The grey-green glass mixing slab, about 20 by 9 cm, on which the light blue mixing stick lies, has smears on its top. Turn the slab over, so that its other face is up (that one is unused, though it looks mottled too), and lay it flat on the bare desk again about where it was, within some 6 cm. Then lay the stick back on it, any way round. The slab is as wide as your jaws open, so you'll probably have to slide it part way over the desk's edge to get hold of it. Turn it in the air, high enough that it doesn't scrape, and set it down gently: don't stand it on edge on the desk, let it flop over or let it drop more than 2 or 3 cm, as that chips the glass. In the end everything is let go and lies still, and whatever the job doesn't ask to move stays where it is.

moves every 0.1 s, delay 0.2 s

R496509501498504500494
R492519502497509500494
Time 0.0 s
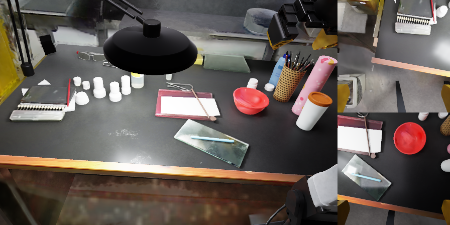C540 R575545371492589545599502513094 L399544347494589546599498515094

R488530504495515501488
R486533505495520501490
R489525504497519501495
R490526505497521500490
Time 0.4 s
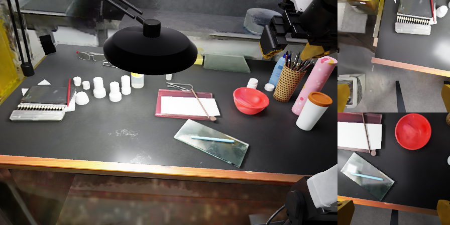C540 R571553372494592540600503507082 L399544347494589546599498515094

R489530506497523500490
R490528506496520500495
R490531506495522500490
R488532508496523500490
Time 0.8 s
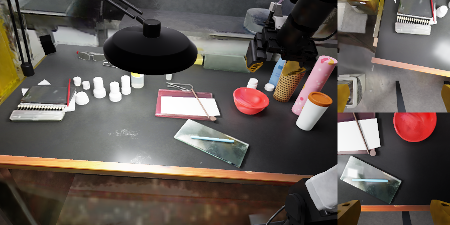C540 R566563372500594535600503491070 L399544347494589546599498515094

R489529506497520500495
R489531506496521500490
R488532507497521500490
R488532507497520500495
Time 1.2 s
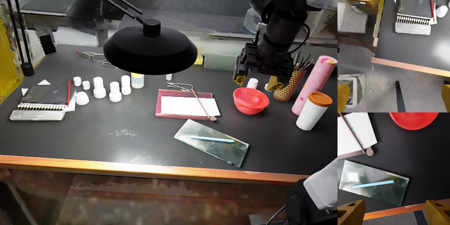C540 R562574374506596527596502473058 L399544347494589546599498515094

R489534507496517500491
R489532509497515500491
R490530508498512500500
R491526506498510500500
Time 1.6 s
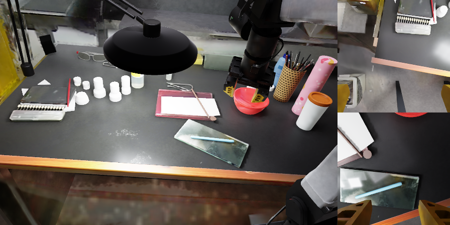C540 R558584375509597521591500458045 L399544347494589546599498515094

R494517505499508500500
R495514505500505500500
R495513505500503500500
R495513504
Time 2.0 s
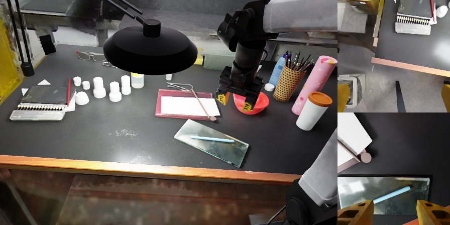C540 R555592377511598516587499450043 L399544347494589546599498515094

R495513504
R495512503499501500500
R495511503
R495511503
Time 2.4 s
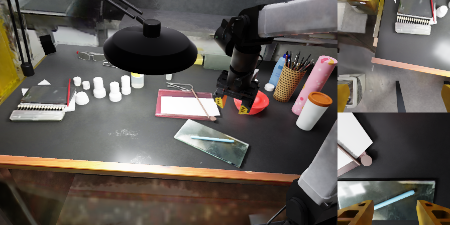C540 R555596378511598516586499449043 L399544347494589546599498515094

R495509503
R495506502
R496504502
R496503502
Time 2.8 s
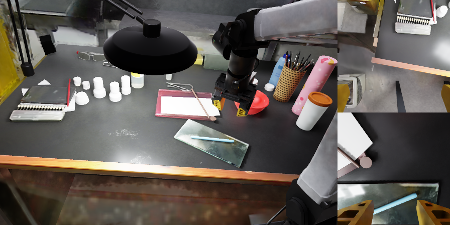C540 R554598379511598515586498449043 L399544347494589546599498515094

R496503502
R496503502
R496503502
R497502501
hold
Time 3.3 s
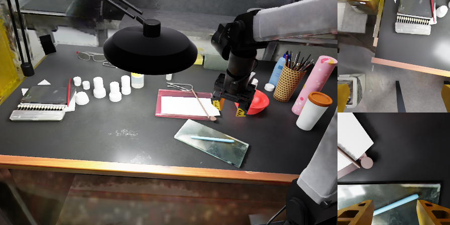C540 R554599379511598515586498449043 L399544347494589546599498515094

hold
hold
hold
R501512505499500501486 L506503499501502501500
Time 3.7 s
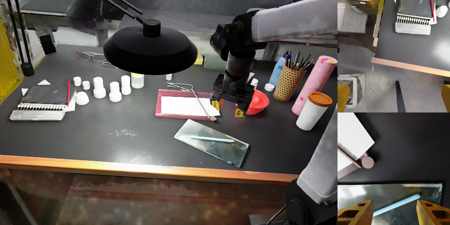C540 R553599379511598515586498448043 L399544347494589546599498515094

R502524508498499502486 L511506497502504502500
R503536505497499501491 L523511494505508504500
R503540500497499500500 L532512491507510507500
R505528498 L526508491506508506500
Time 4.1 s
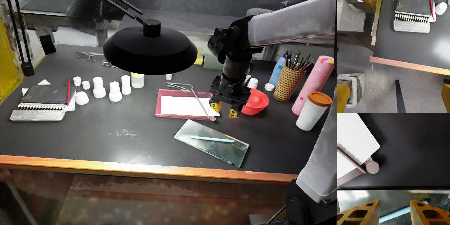C540 R552604381509598516586500448029 L401547346495589546599499513094

R506519497 L524509492506507506495
R505513499 L526514494507508508495
R505513500 L529517492506509508500
R505513499 L529515490507509508500
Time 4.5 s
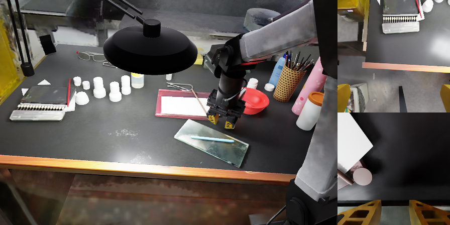C540 R552614381509599514586500448027 L412551344497585553600504500091

R505512499 L529515491508509509500
R505509500 L526515492507508508500
R504506498499499500505 L525515492507507509494
R503503496499499500505 L526516494509507510494
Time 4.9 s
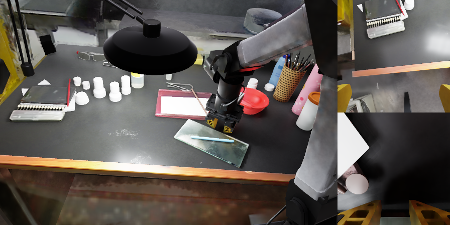C540 R552618381509599514586500448027 L424557341500581559598511485090

R502501496 L523515494508506509500
R501501494499499500519 L521514495509505509500
R500501492499499500519 L524514496510505510500
R500501491499499500509 L521512496510505509500
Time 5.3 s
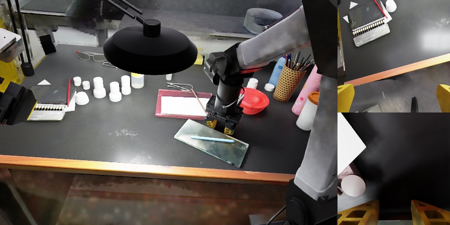C540 R552618381509599514586499448036 L436564338503576564594521471084

R497501489499498500518 L520513497510504509495
R495501486499496500518 L522512498512505509495
R494501486498496500509 L520511498511505509500
R492501485498495500500 L521513498511505510500
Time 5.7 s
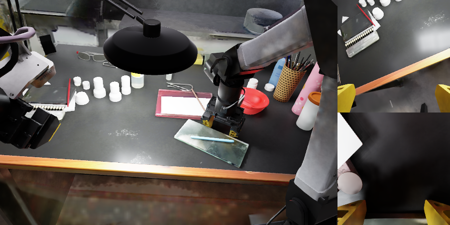C540 R552618380510598515586499449062 L446570335505571570587531462080

R491501483498494500500 L524513498512506510500
R492501483498494500500 L520512499511505509500
R492501482498494501500 L521514499511505510494
R491501481498493501500 L525514499512507511494
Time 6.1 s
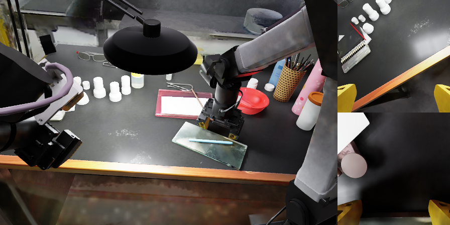C540 R549618377510598516588499452067 L457575333509564576579542455079

R492501481497493501500 L521511498511506510500
R490501480497493500500 L520513498512506512500
R490501479498492500500 L525513498514508512500
R491501480498493500500 L519511498511507512500
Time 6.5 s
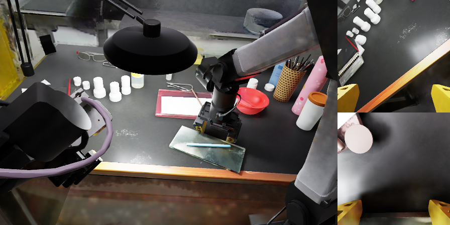C540 R546618374509598516590499457067 L466581332512558580571552452074

R492501479498493501500 L518513498512507514495
R491502478498492501500 L525512499514508513495
R493502480497493500500 L519511498512507513500
R493502479497492500500 L518514497512507516500
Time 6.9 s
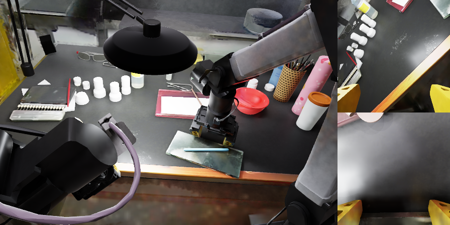C540 R543618369508598517593499462067 L476585331516550585563561452070

R492502477497492500500 L524513498514507515500
R494502479497493500500 L518511498512506514500
R494502479497493500500 L517514498512505516494
R494502477497492500500 L523513498514506515494
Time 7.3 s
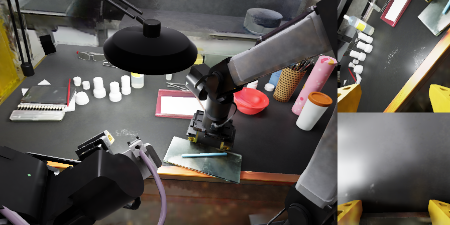C540 R540618365507598518595499468067 L486591329520542588552572454069

R496502480497493500500 L518511497512505514500
R497502482497494500500 L519512497513504516500
R498502484498495501500 L526509499515504515500
R500493491497496501500 L532515498517504518495
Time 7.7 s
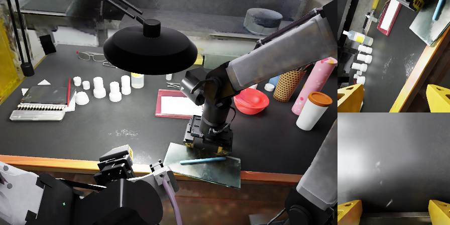C540 R538618361506598518597499474067 L494596328523535591541581459064

R502485500497498500500 L535514498517504520495
R501470503496505502500 L535512498518503520495
R497456506498511505500 L533512499517501520500
R494458511502512507500 L522508499513500518500
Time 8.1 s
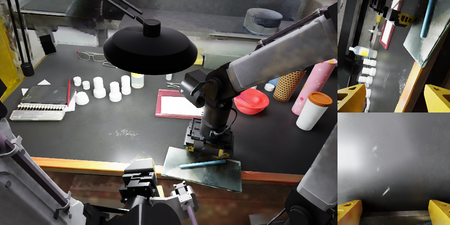C540 R538618357507599513597496476067 L505603328525523594530590470058

R494461510503517508500 L522509498514499518500
R497465504501521507500 L528509498515498516500
R498468501500525507495 L530515498515497520495
R497469501501527508495 L526517498514497523495
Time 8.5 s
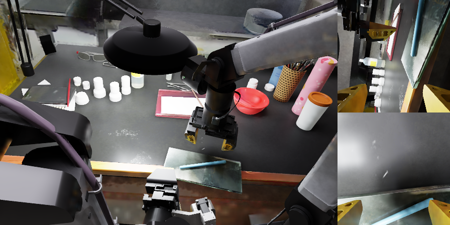C540 R538609356507599508594496466067 L515606328525512596521596483056

R497472499500528508493 L518511498511496520500
R498475497500528508495 L514509498509497517500
R498477496500528508493 L508504497505497512500
R499478495500529508500 L504503497503498509500
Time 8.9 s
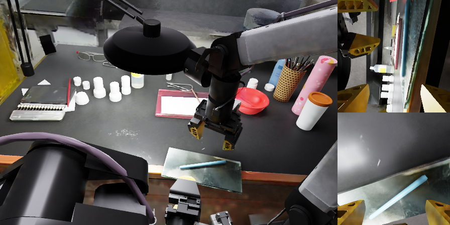C540 R538603353505600502583497444059 L523611328522502597508600496052

R499479494499529508494 L502501497502499505500
R499480494499529508500 L503501496
R500482492498528507494 L503501496
R501483491497528507495 L503501496
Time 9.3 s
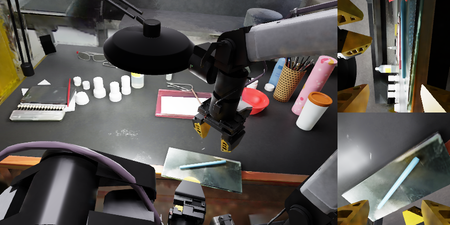C540 R538600349500600499566499425051 L524612328521500598500600500052

R502487490497528506494 L503501497
R502492490497527506500 L503501497
R503499492497520504500 L503501496
R503504495498513503500 L503501496
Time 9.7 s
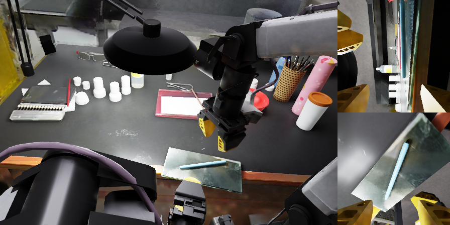C540 R537597347494600497544500410044 L524612328521500598499600500052

R503505499499507502500 L503501497
R502505501500504502500 L503501497
R502505502500503501500 L503501497
R502506501 L503501497
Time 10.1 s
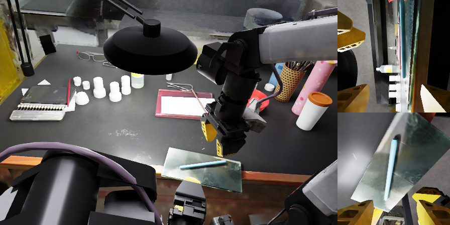C540 R538599345492600495533498406043 L524612328521500598499600500052

R502506501 L503501497
R503504501 L502501497
R503502501 L501501498
R503501501
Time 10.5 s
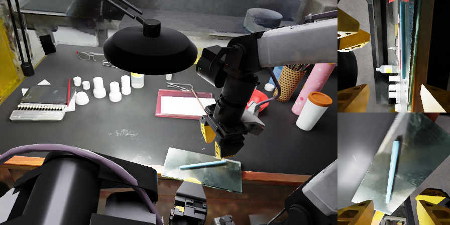C540 R537601345492600495532498405043 L524612328521500598499600501052

R503500501
R503500501
R503500501
R503500501
R503500501
R503500501
R502500500
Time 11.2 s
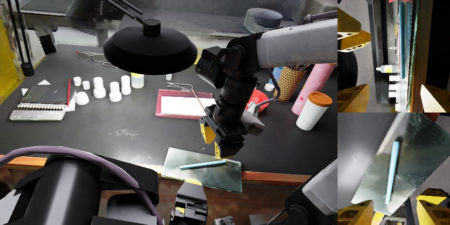C540 R537601345492600495532498405043 L525612327521499598499600501052

hold
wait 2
R498511500500503500495
R496523500500506500495
R496531498499507500492
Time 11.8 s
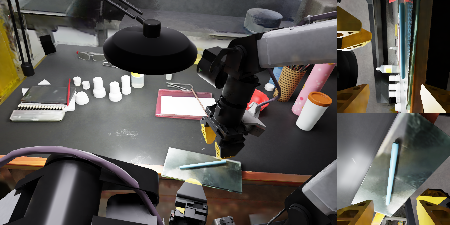C540 R538601346491600495531498405042 L525612327521499598499600501052

R497532496498507499492
R498526496499505499492
R498521496499503499495
R498517496
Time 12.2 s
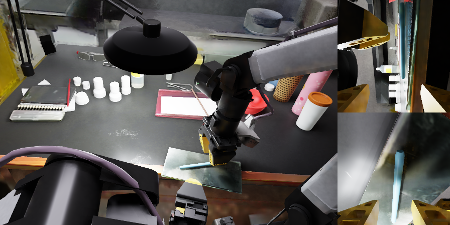C540 R537611346490599497524499403031 L525612327521499598499600501052

R498516497
R498511496499499499495
R498506496499499499495
R499506495498499499493
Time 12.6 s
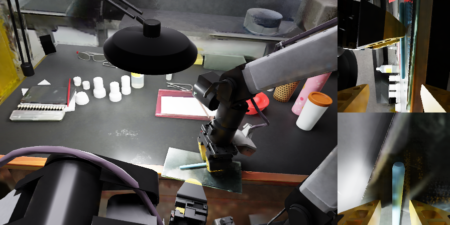C540 R537617346490599497521499402026 L525612327521499598499600501052

R500506495498499498494
R500506495498499498492
R500506495499498498492
R501506495499498498493
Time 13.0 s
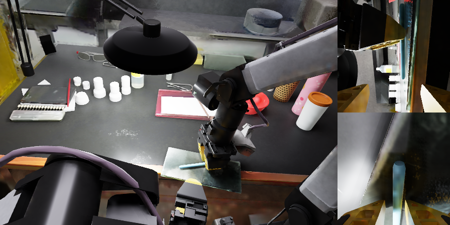C540 R536617347489599498520500402017 L525612327521499598499600501052

R501506495498498498495
R502506495498498497495
R502506495499498497495
R502506495499498497495
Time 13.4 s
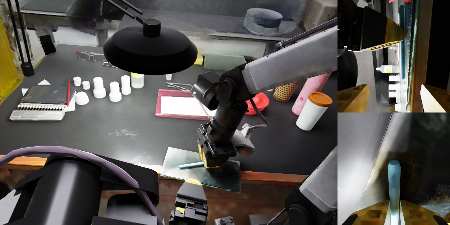C540 R536617347488599498520500402008 L525612327521499598499600501052

R502506495499498497495
R502506495499498497506
R504494496499498497500
R505481496498498497500
R509468501
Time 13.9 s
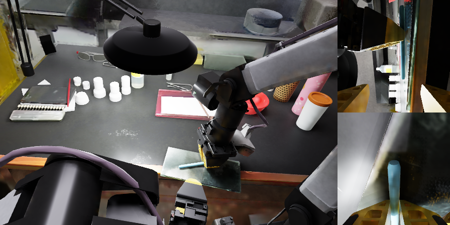C540 R536617347488599498520500402007 L525612327521499598499600501052

R507456514504498501500
R504450524508497504500
R512455530508496504500 L501500505500499500514
R519462532506494503500 L502501510500499500514
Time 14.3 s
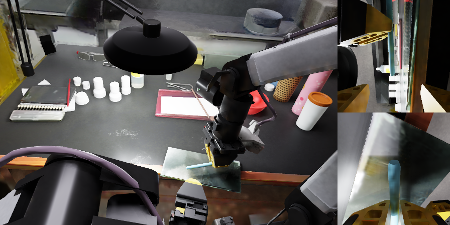C540 R540610343493599490520492402007 L525612327521499598499600501052

R523467534506493503500 L503502514500499500507
R525469534506492502500 L503504518500499501517
R526471534505491502500 L502504522500498502517
R527473533504490501500 L503504522499499502508
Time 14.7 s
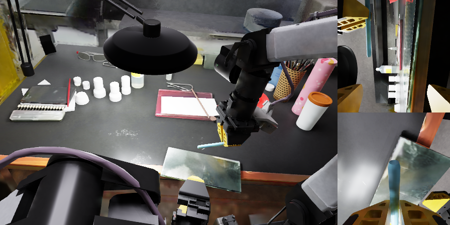C540 R547600351491599493520495402007 L526612328520499598501600501070

R528474533504490501500 L506505518
R528473533504490501500 L508506515500500501500
R529473533504490501500 L509507514
R528474532505490501500 L507509511500499501500
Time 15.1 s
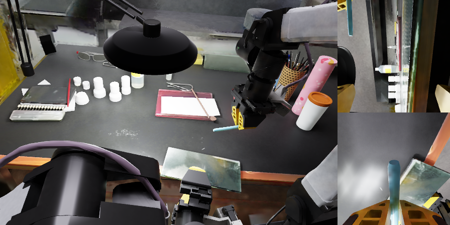C540 R557594360490599492523495403007 L527613334517500598499600501082

R526477529505491500500 L507508510
R523479525504492500500 L508508510
R519481521504493500500 L510507510500499504500
R516483518503494500500 L512506511500499505500
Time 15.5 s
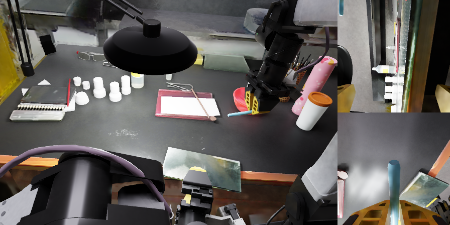C540 R566589368489599493528496404007 L528615334516499599504600500082

R512490515503495499500 L513504512500500506495
R508495513504496499500 L514503513500501507495
R507498511503496499500 L513503514500502510492
R507499511503497499500 L514501513501503509492
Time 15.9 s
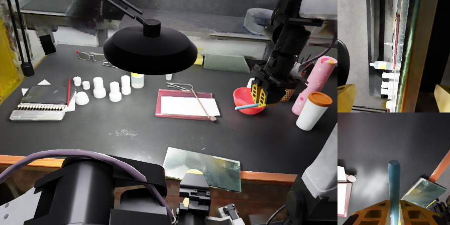C540 R570587372489599492531496405007 L527616334513499599508600500079

R507500512504498499500 L514500513501503510492
R507500513504498499500 L514500513501503510492
R507500511503498499500 L512500515501503512492
R506499508502498499500 L512500513501504511495
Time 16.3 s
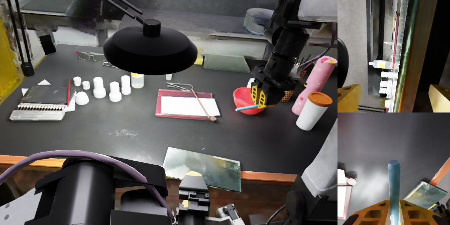C540 R571589373489599492532496405007 L527616333512499599510600500067

R505497507503498499500 L510500515501503512500
R504494507503498499500 L511499512501504511500
R504494506503499499500 L511499512501504511500
R504494506503499499500 L511500512501504511500
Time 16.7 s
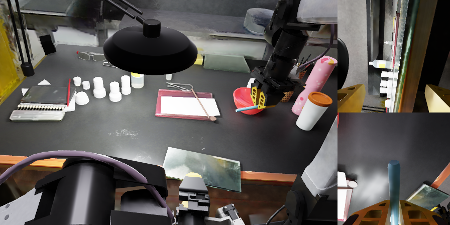C540 R571590374489599492533496406007 L526616333512499599510600500061

R504494506503499499500 L511500512501504510500
R504494506503499499500 L511500512501504510500
R504494506503499499500 L511500512500504510500
R504494506503499499500 L511500512500504510500
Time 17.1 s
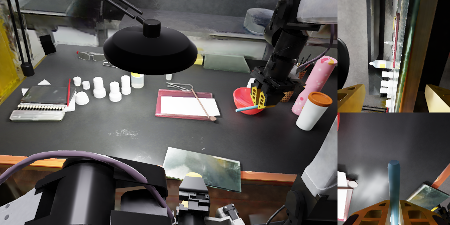C540 R571590374489599492533496406007 L526616333512499599509600500061

R504494506503499499500 L511500512501504510500
R502495505503499499500 L511500512501504510500
R501496504 L511500512501504510500
R501496503 L511500512500504510500
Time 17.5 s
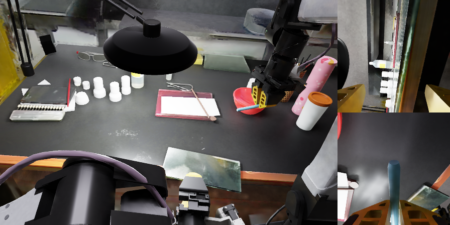C540 R572589375490599493533497406007 L526616333512499599509600500061

R500496503 L511501512500504510500
R500496503 L511500512501504510500
R500496503 L511500512501504510500
R500496503 L511500512501504510500
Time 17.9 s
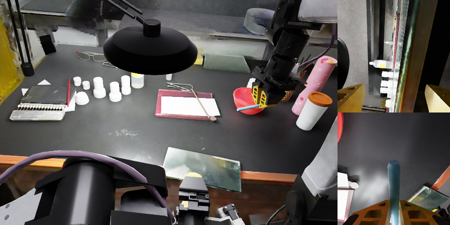C540 R572589375490599493533497406007 L526616333512499599509600500061

R500496503 L511500512500504510500
R500497503 L511500512500504510500
R500498502 L511500512500504510500
L511500512501504510500
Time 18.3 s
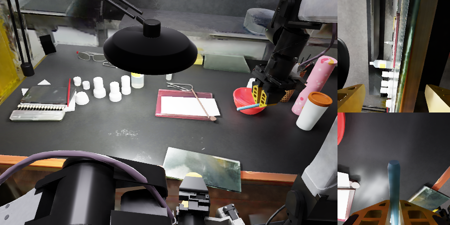C540 R572589375490599494533498406007 L526616333512499599509600500061

L511500512501504510500
L511500512501504510500
L511500512500504510500
L503497509501506510515
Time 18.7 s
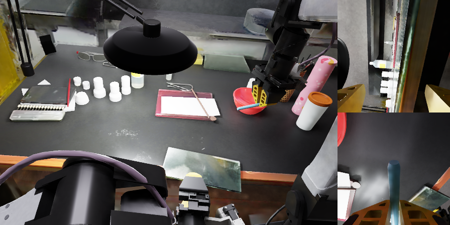C540 R572589376490599494534498406007 L526616333512499599509600500061

L497494507501507510515
L496495507501507511507
L496490505500508506511
L500482505500510501511
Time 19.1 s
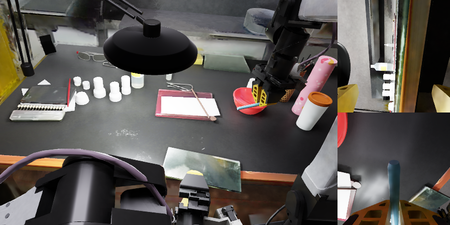C540 R572589376490599494534498406007 L526617334515499599502600500075

L503482507500509499500
L507484508500507497500
L508489507500505497500
L508491506501504497495
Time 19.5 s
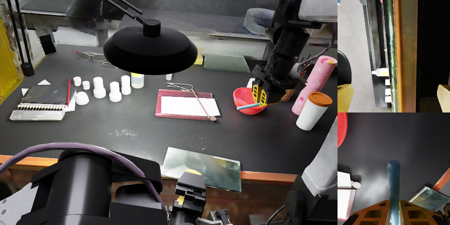C540 R572589376490599494534498406007 L525618334523501597496600500085

L508493507501503497495
L509497508500502498500
L506500507
L502502506
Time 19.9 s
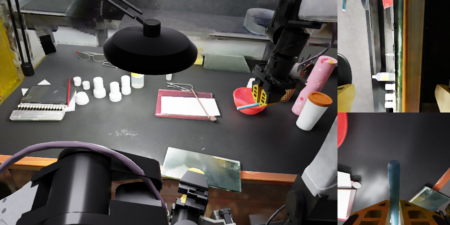C540 R572589376490599494534498406007 L527616335526500597499600500081

L500503506
L499503506
L499503506
L499503506
L499503506
L499503506
L499502504
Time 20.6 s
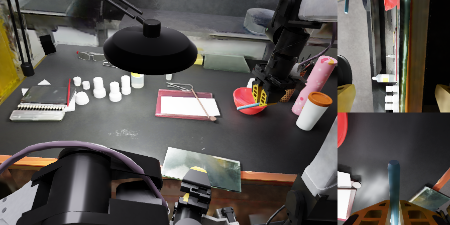C540 R572589376490599494534498406007 L529616335527500596500600500081

L500501502
hold
hold
L500501501500501500481
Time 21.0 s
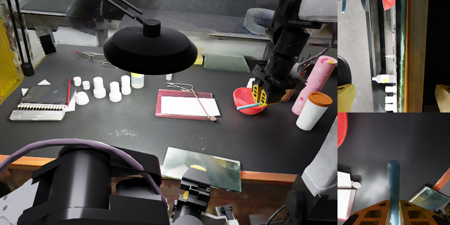C540 R572589376490599494534498406007 L528616336527500596499600500081

L500500502500501500481
L500500502500500500460
L499500501500500500460
L499500500500500500460
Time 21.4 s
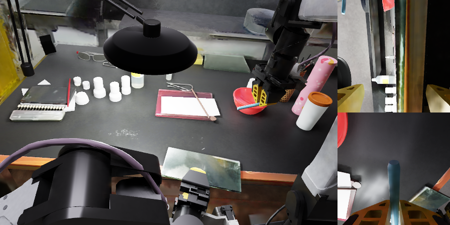C540 R572589376490599494534498406007 L529616337527500596499600500054

L500500500500500500473
L500500500500500500489
L500498500500500499494
L500498500500500499494
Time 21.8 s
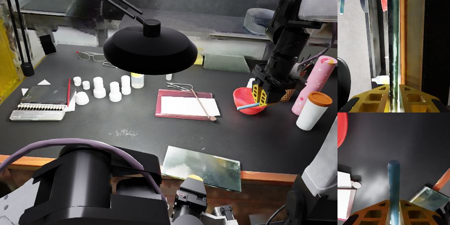C540 R572589376490599494534498406007 L529617337528500596498600500007

L500498500500500499494
L497489499
L494481497
L494464497
L497446498
L502428495501499497494
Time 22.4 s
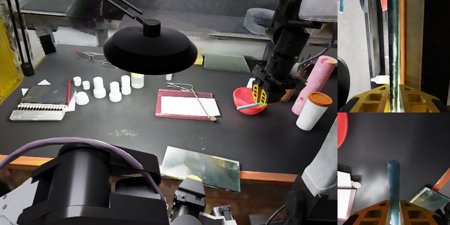C540 R572589376490599495534498406007 L528616336528501596497600499007

L507413492502499493494
L505429493502498491494
L503432485502498490494
L500435479501498492494
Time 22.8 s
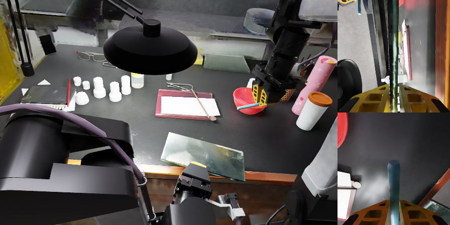C540 R572589376490599495534498406007 L528601336528503596493600499007

L500437479499498486494
L499436483498497477494
L496450489496496471494
L496461493495496468494
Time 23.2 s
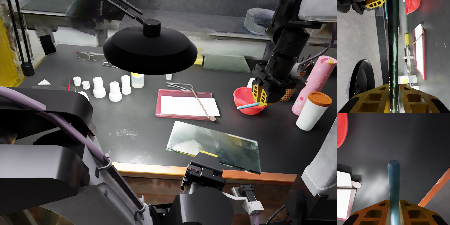C540 R572589376490599495534498406007 L530588331529503596495600498007

L497467494492497456494
L498469495489497446494
L498469495486497434494
L499469495485497426494
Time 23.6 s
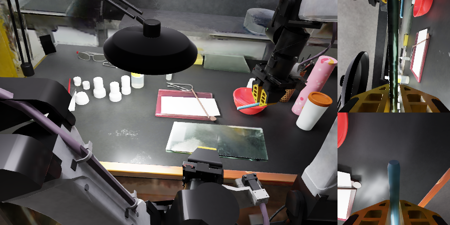C540 R572589376490599495534498406007 L530584330527503596520598491007

L499469495483497419494
L499470495482497415494
L499471496481497412494
L499471496480497410494
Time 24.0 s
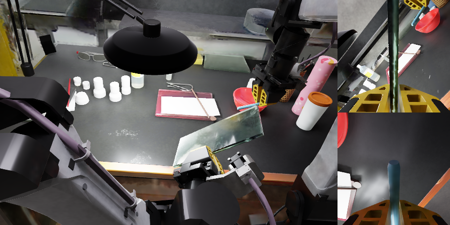C540 R572589376490599495534498406007 L529583330527504596571566478007

L499470496480497410494
L499470495480497410494
L498470496481497411494
L498471496481497413494
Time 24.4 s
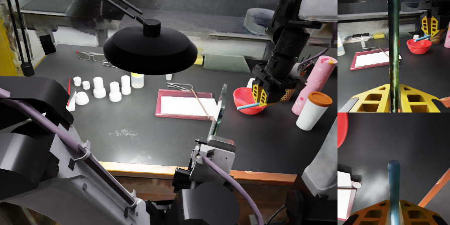C540 R572589376490599495534498406007 L529584330527504596596492473007

L498471496482497418494
L498472496483497423494
L503476497487497436494
L509480497490497447494
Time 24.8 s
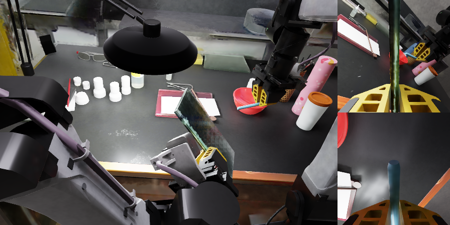C540 R572589376490599495534498406007 L529583330528504596564424485007

L515489500493497457494
L519503502494497464494
L518519504495497474494
L516524507496497479494
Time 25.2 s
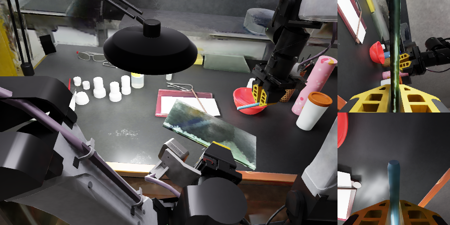C540 R572589376490599495534498406007 L532582331527502596519402497007

L512524510497497484494
L509525513498497488494
L505515511499497491494
L504516508500498493494
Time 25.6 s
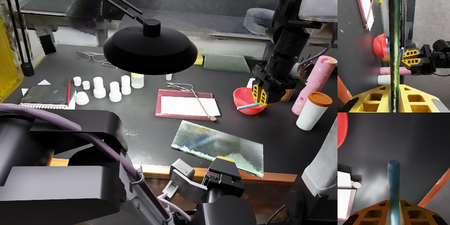C540 R572589376490599495534498406007 L538594332527503596503400502007

L504517504501499494494
L504520502501500496494
L501522502
L501516502
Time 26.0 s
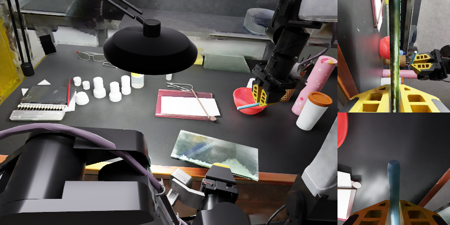C540 R572589376490599495534498406007 L539603334525502597497400503007

L503510502501499499494
L504507501
L503506501502499499494
L502506501502499500494
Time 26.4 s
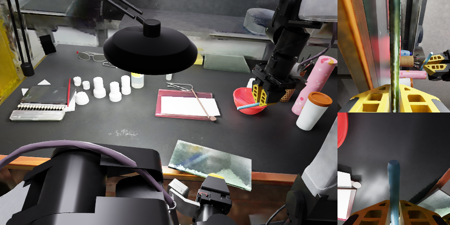C540 R572589376490599495534498406007 L538612335525503597499400503007

L502506501
L502504501502499503494
L502502501
L502498501502500502514
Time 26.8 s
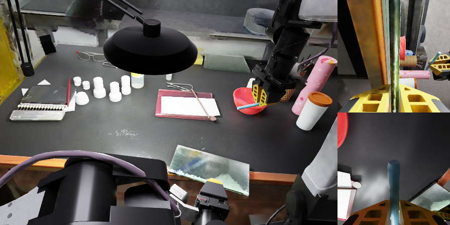C540 R572589376490599495534498406007 L538617335525502597500400503007

L502498501501500501512
L501497501501499501531
L501496501501499502522
L500496499501499502539
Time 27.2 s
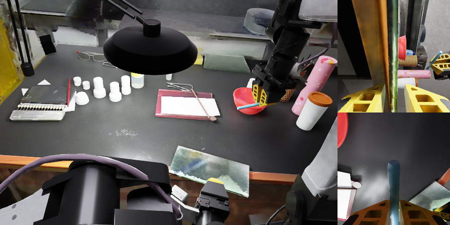C540 R572589376490599495534498406007 L539618335525502597500400502024

L499496498501499502529
L495496488501495502539
L491497477501491502526
L489503473501488502512
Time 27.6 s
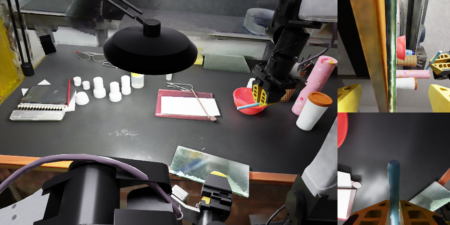C540 R572589376490599495534498406007 L539617335525501597499400502075

L490508472501488502500
L490510480501490502500
L489514490501492503500
L491513495501494503500
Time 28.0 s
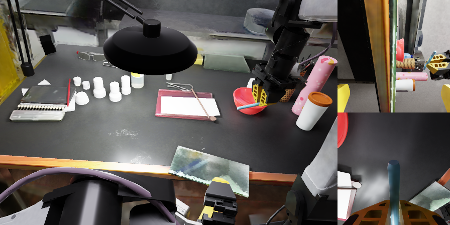C540 R572589376490599495534498406007 L538618328518501598498400501094

L495512495501496504500
L496511495500497504500
L497507495500498503500
L499506496
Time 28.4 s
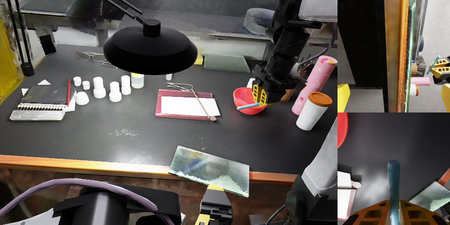C540 R572589376490599495534498406007 L535623327513500599499400500094

L499508496
L499510497
L498508497
L498504497
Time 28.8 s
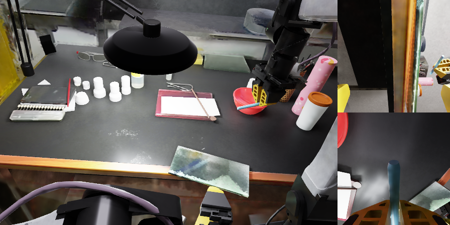C540 R572589376490599495534498406007 L535625327513500599500400500094

L499500497
L499499497
L499500497
L499500497
L499500497
L499500497
L498500497
L498500497
L498500497
L498501497
L498500497
L499501497
L499501497
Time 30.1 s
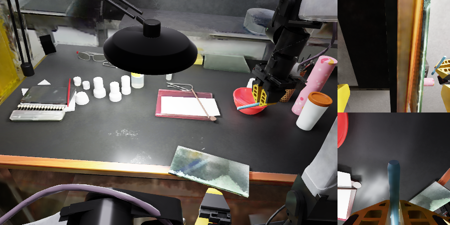C540 R572589376490599495534498406007 L535626327513500599500400500094

L499501497
L499501500500500501471
L499501502500500501471
L499501506500500501486
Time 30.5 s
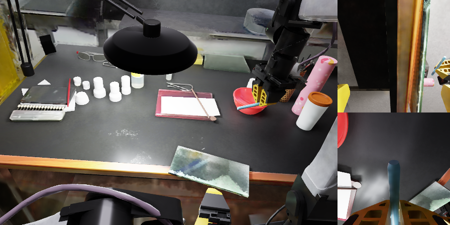C540 R572589376490599495534498406007 L535626327512500599500400500086

L499501510
L500501514
L500501518500501501500
L502501521500503501500
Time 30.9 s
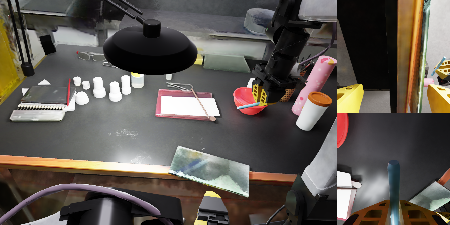C540 R572589376490599495534498406007 L535626328512500599500400500065

L504501521500504501500
R492501495500502500500 L505501521500505501500
R485502490500505500500 L506501521500506501500
R475506482499509500500 L506501520501506501500
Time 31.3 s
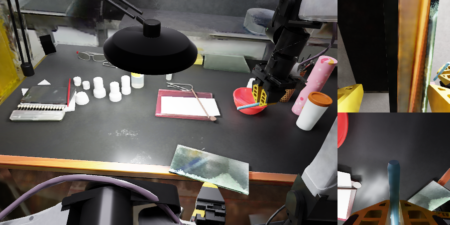C540 R572589376490599495534499406007 L535626334512500599500400500065

R466511473497512500500 L506501519501505501500
R468512474496512501500 L506501515500505502500
R468512474496514501500 L506500514500502503500
R467513474496516501500 L506500515
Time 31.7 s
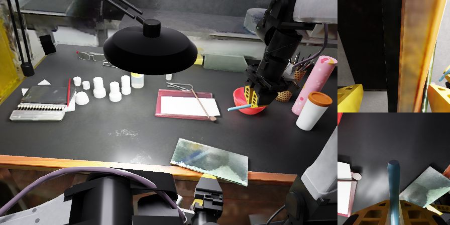C540 R564589372490600498529501404007 L535626340516500599498400500065

R468514473496515501500 L505499515500499501500
R474519477495514500500 L503501516500497502493
R480522482495512500500 L502502515500496502493
R484524485495510500500 L501502514500496502500
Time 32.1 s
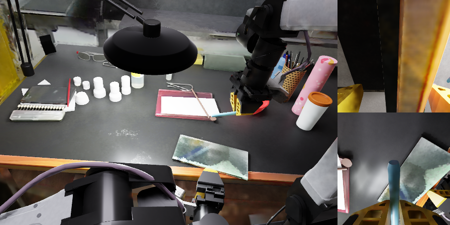C540 R554591367490600500520502402007 L537626344515500599499400500063

R489521486495508500500 L500502512500496502500
R493520487495505499500 L499502510500496502500
R495519489495504499500 L497503508500496503500
R497519490495502499500 L497503506500497503500
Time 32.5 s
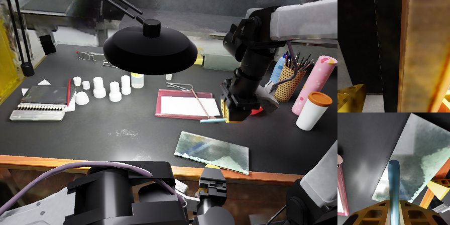C540 R549595365490599501512502401007 L539626347513500599498400500058

R498519490495502499500 L496503506500497503500
R498520490494501499500 L496502507500496503500
R498521490494501499500 L496502507500496503500
R498519490494501499500 L496502508500496504500
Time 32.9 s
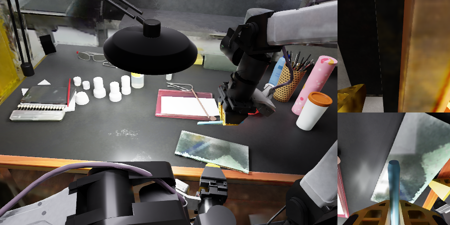C540 R547597365489599502511503401007 L539626348511500599497400500058

R499517488493501498500 L496502508499496504500
R500515488493501498500 L496503506499497504505
R500515489494501498500 L497501505500497502505
R500514489494501498500 L497500505
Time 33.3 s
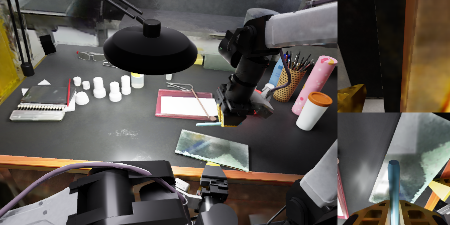C540 R547599365489599503510504401007 L539626349509500600499400500059

R501514489494501498500 L497500505
R501514490494501498500 L496501504
R501514490494500498500 L496501504
R501514490494500498500 L497501503
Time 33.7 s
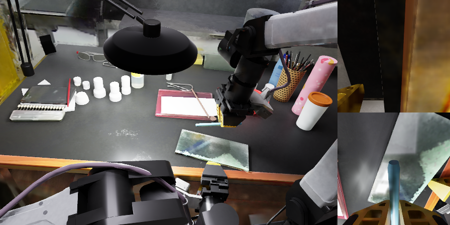C540 R547599365489599502510503401007 L539626350509500600499400500063

R501514490494500499500 L497501503
R501514490494500499500 L498501503
R501514490494500498500 L498501502
R501514490494500498500 L498501502
R501514490494500498500 L498501502
R501514490494500498500 L498501502
R501514490494500499500 L498501502
R501512491495501499500 L498501502
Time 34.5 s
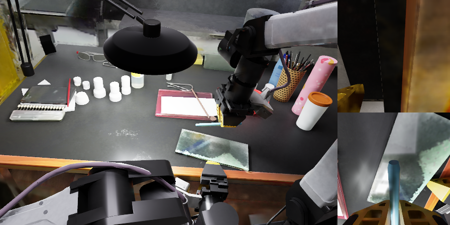C540 R547599365489599502510503401007 L539626350508500600499400500063

R500507495497501500500 L498500502
R499504497
R499504497
R499504497
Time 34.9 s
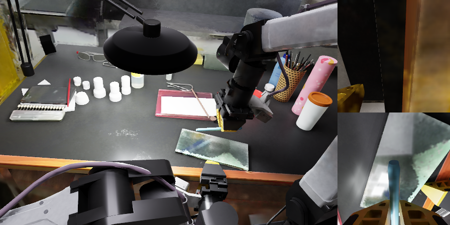C540 R547601363490600499510500401007 L538626351507500600500400500063

R499504497
R499504497
R499503497
R499502498
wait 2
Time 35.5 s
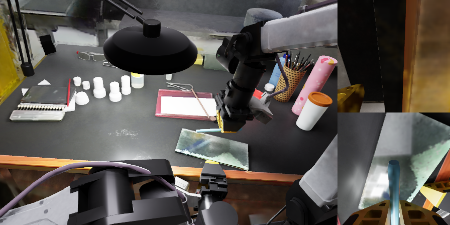C540 R547602363491600498509499400007 L538626351507500600501400500063

R502512497 L500496500500500500520
R504523496 L500491500500500500520
R506530493 L499483495500501500521
R507531494 L498474491500501500512
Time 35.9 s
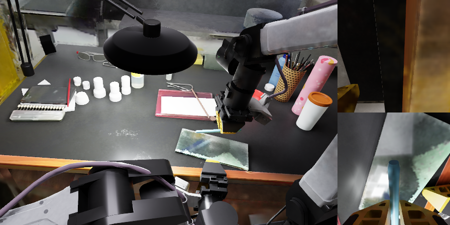C540 R547604363490600499509500400007 L538626351507500600501400500078

R505524496 L498471480500503499506
R504518497 L500467471500505496500
R503514499 L502473461500508495500
R503513500 L501479457500510494500
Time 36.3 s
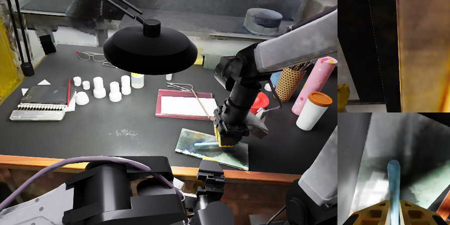C540 R548614361490600498509499400007 L535626349507501600506400501094

R503509500499499500507 L499486460500509494500
R503505499 L499490464500508495500
R503505499499499499514 L502497475500506494500
R504504499499499499509 L504502485500503494500
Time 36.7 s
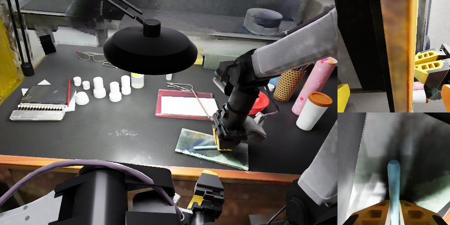C540 R547617361490599498509499400007 L533624337516502599506400501094

R504503499499499499517 L503502492500502495500
R504501499499499499512 L502503494500501497500
R504493499499499499507 L502502494500501497500
R505484499 L503500494500501497500
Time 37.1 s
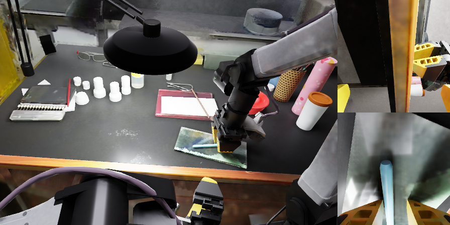C540 R547617361489599498509499400026 L533625333519501598503400500094

R505469501 L503500494499502497500
R502455507503499500500 L503500494
R499456516507499502500 L503500494
R501454516508499502500 L503499494
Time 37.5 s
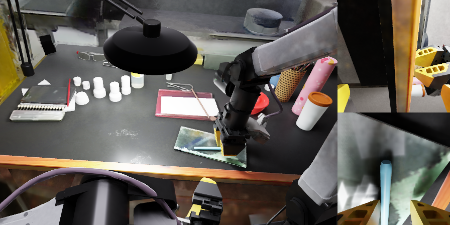C540 R548614357492599491509492401029 L533625333518501598503400501094

R505454510505499501500 L503499494
R506452510506499501500 L503499494
R505455513508499502506 L503499494
R506461511507499501506 L503499495
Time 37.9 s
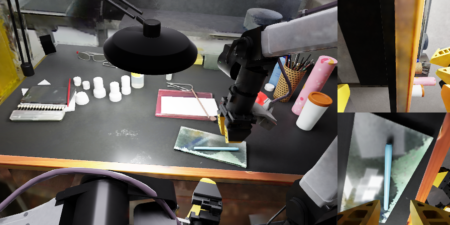C540 R549602358491599491509492401029 L533625333518501598501400501094

R506466509505499501500 L503499495
R505470508505499501500 L503499495
R505472508506499501500 L503499495
R505475507506499501500 L503499495
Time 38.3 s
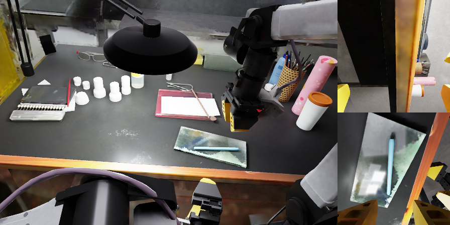C540 R550593359491599493509494401035 L533625333518501598501400501094

R504482507505499501500 L503498496
R504489507505499501500 L502499497
R504494506505499501500 L501498499
R504497506504500501500 L501498499
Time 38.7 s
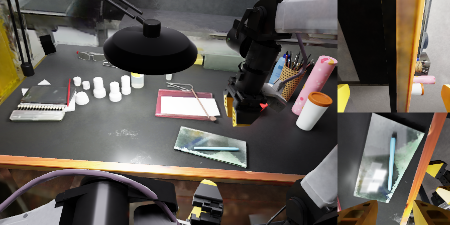C540 R550590359491599494510494401035 L533625332519501598501400501094

R504497504504500500500
R505497502 L501498499
R505496501 L501498499
R505495502
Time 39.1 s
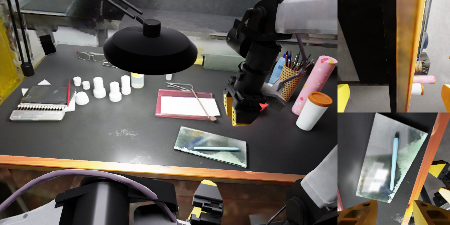C540 R550590360490599495510496401035 L533626332519501598501400501094

R505495501
R505495502
R504495502
R505495502 L500498500
R505495502 L500498500
R505495502 L500497501
R505495502 L501497500
R504495502 L501497500
R504495501 L501497501
R503497501 L501497501
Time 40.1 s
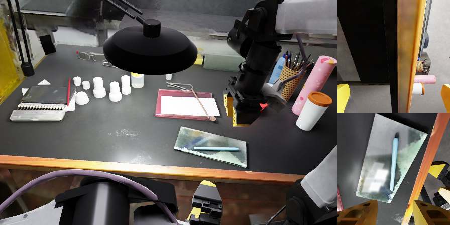C540 R550590360490599495509496401035 L533626332520502598501400501094

R503498501 L501497501
R503498501 L501497501
R503498501 L501497501
R503499501 L501497501
R503498501 L501497500
R503499501 L501497500
R502499501 L501497500
R502499500 L501497500
R502499500 L501497500
R502499500 L501497500
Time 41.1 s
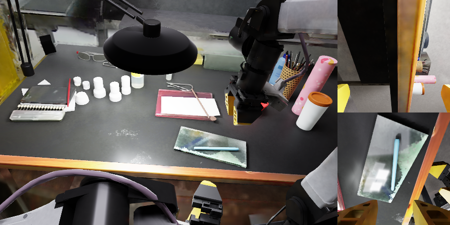C540 R551589360490599497510498400035 L533626332520502598501400501094

R502499501 L501497501
R501499501 L501497500
L501498500
L501498500
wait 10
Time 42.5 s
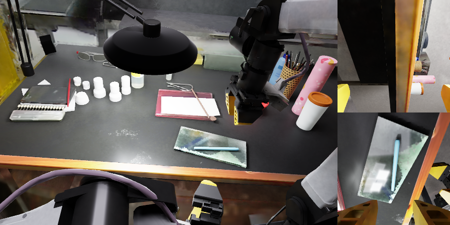C540 R551589360491600497510498401035 L533625332520501598501400501094

hold
hold
hold
hold
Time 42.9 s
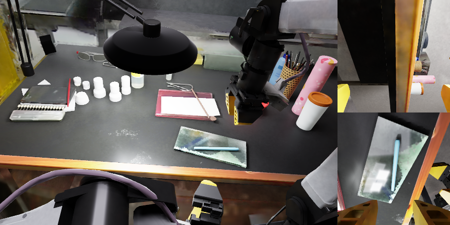C540 R551589360491600497510498401035 L533625332520501598501400501094

hold
hold
hold
hold
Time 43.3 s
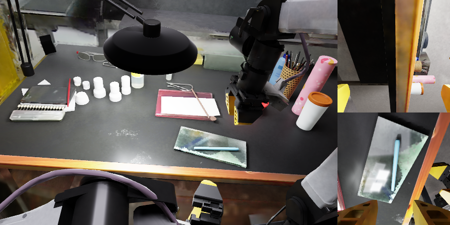C540 R551589360491600497510498401035 L533625332520501598501400501094

hold
hold
hold
hold
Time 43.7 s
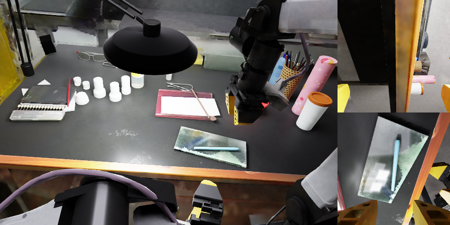C540 R551589360491600497510498401035 L533625332520501598501400501094

done
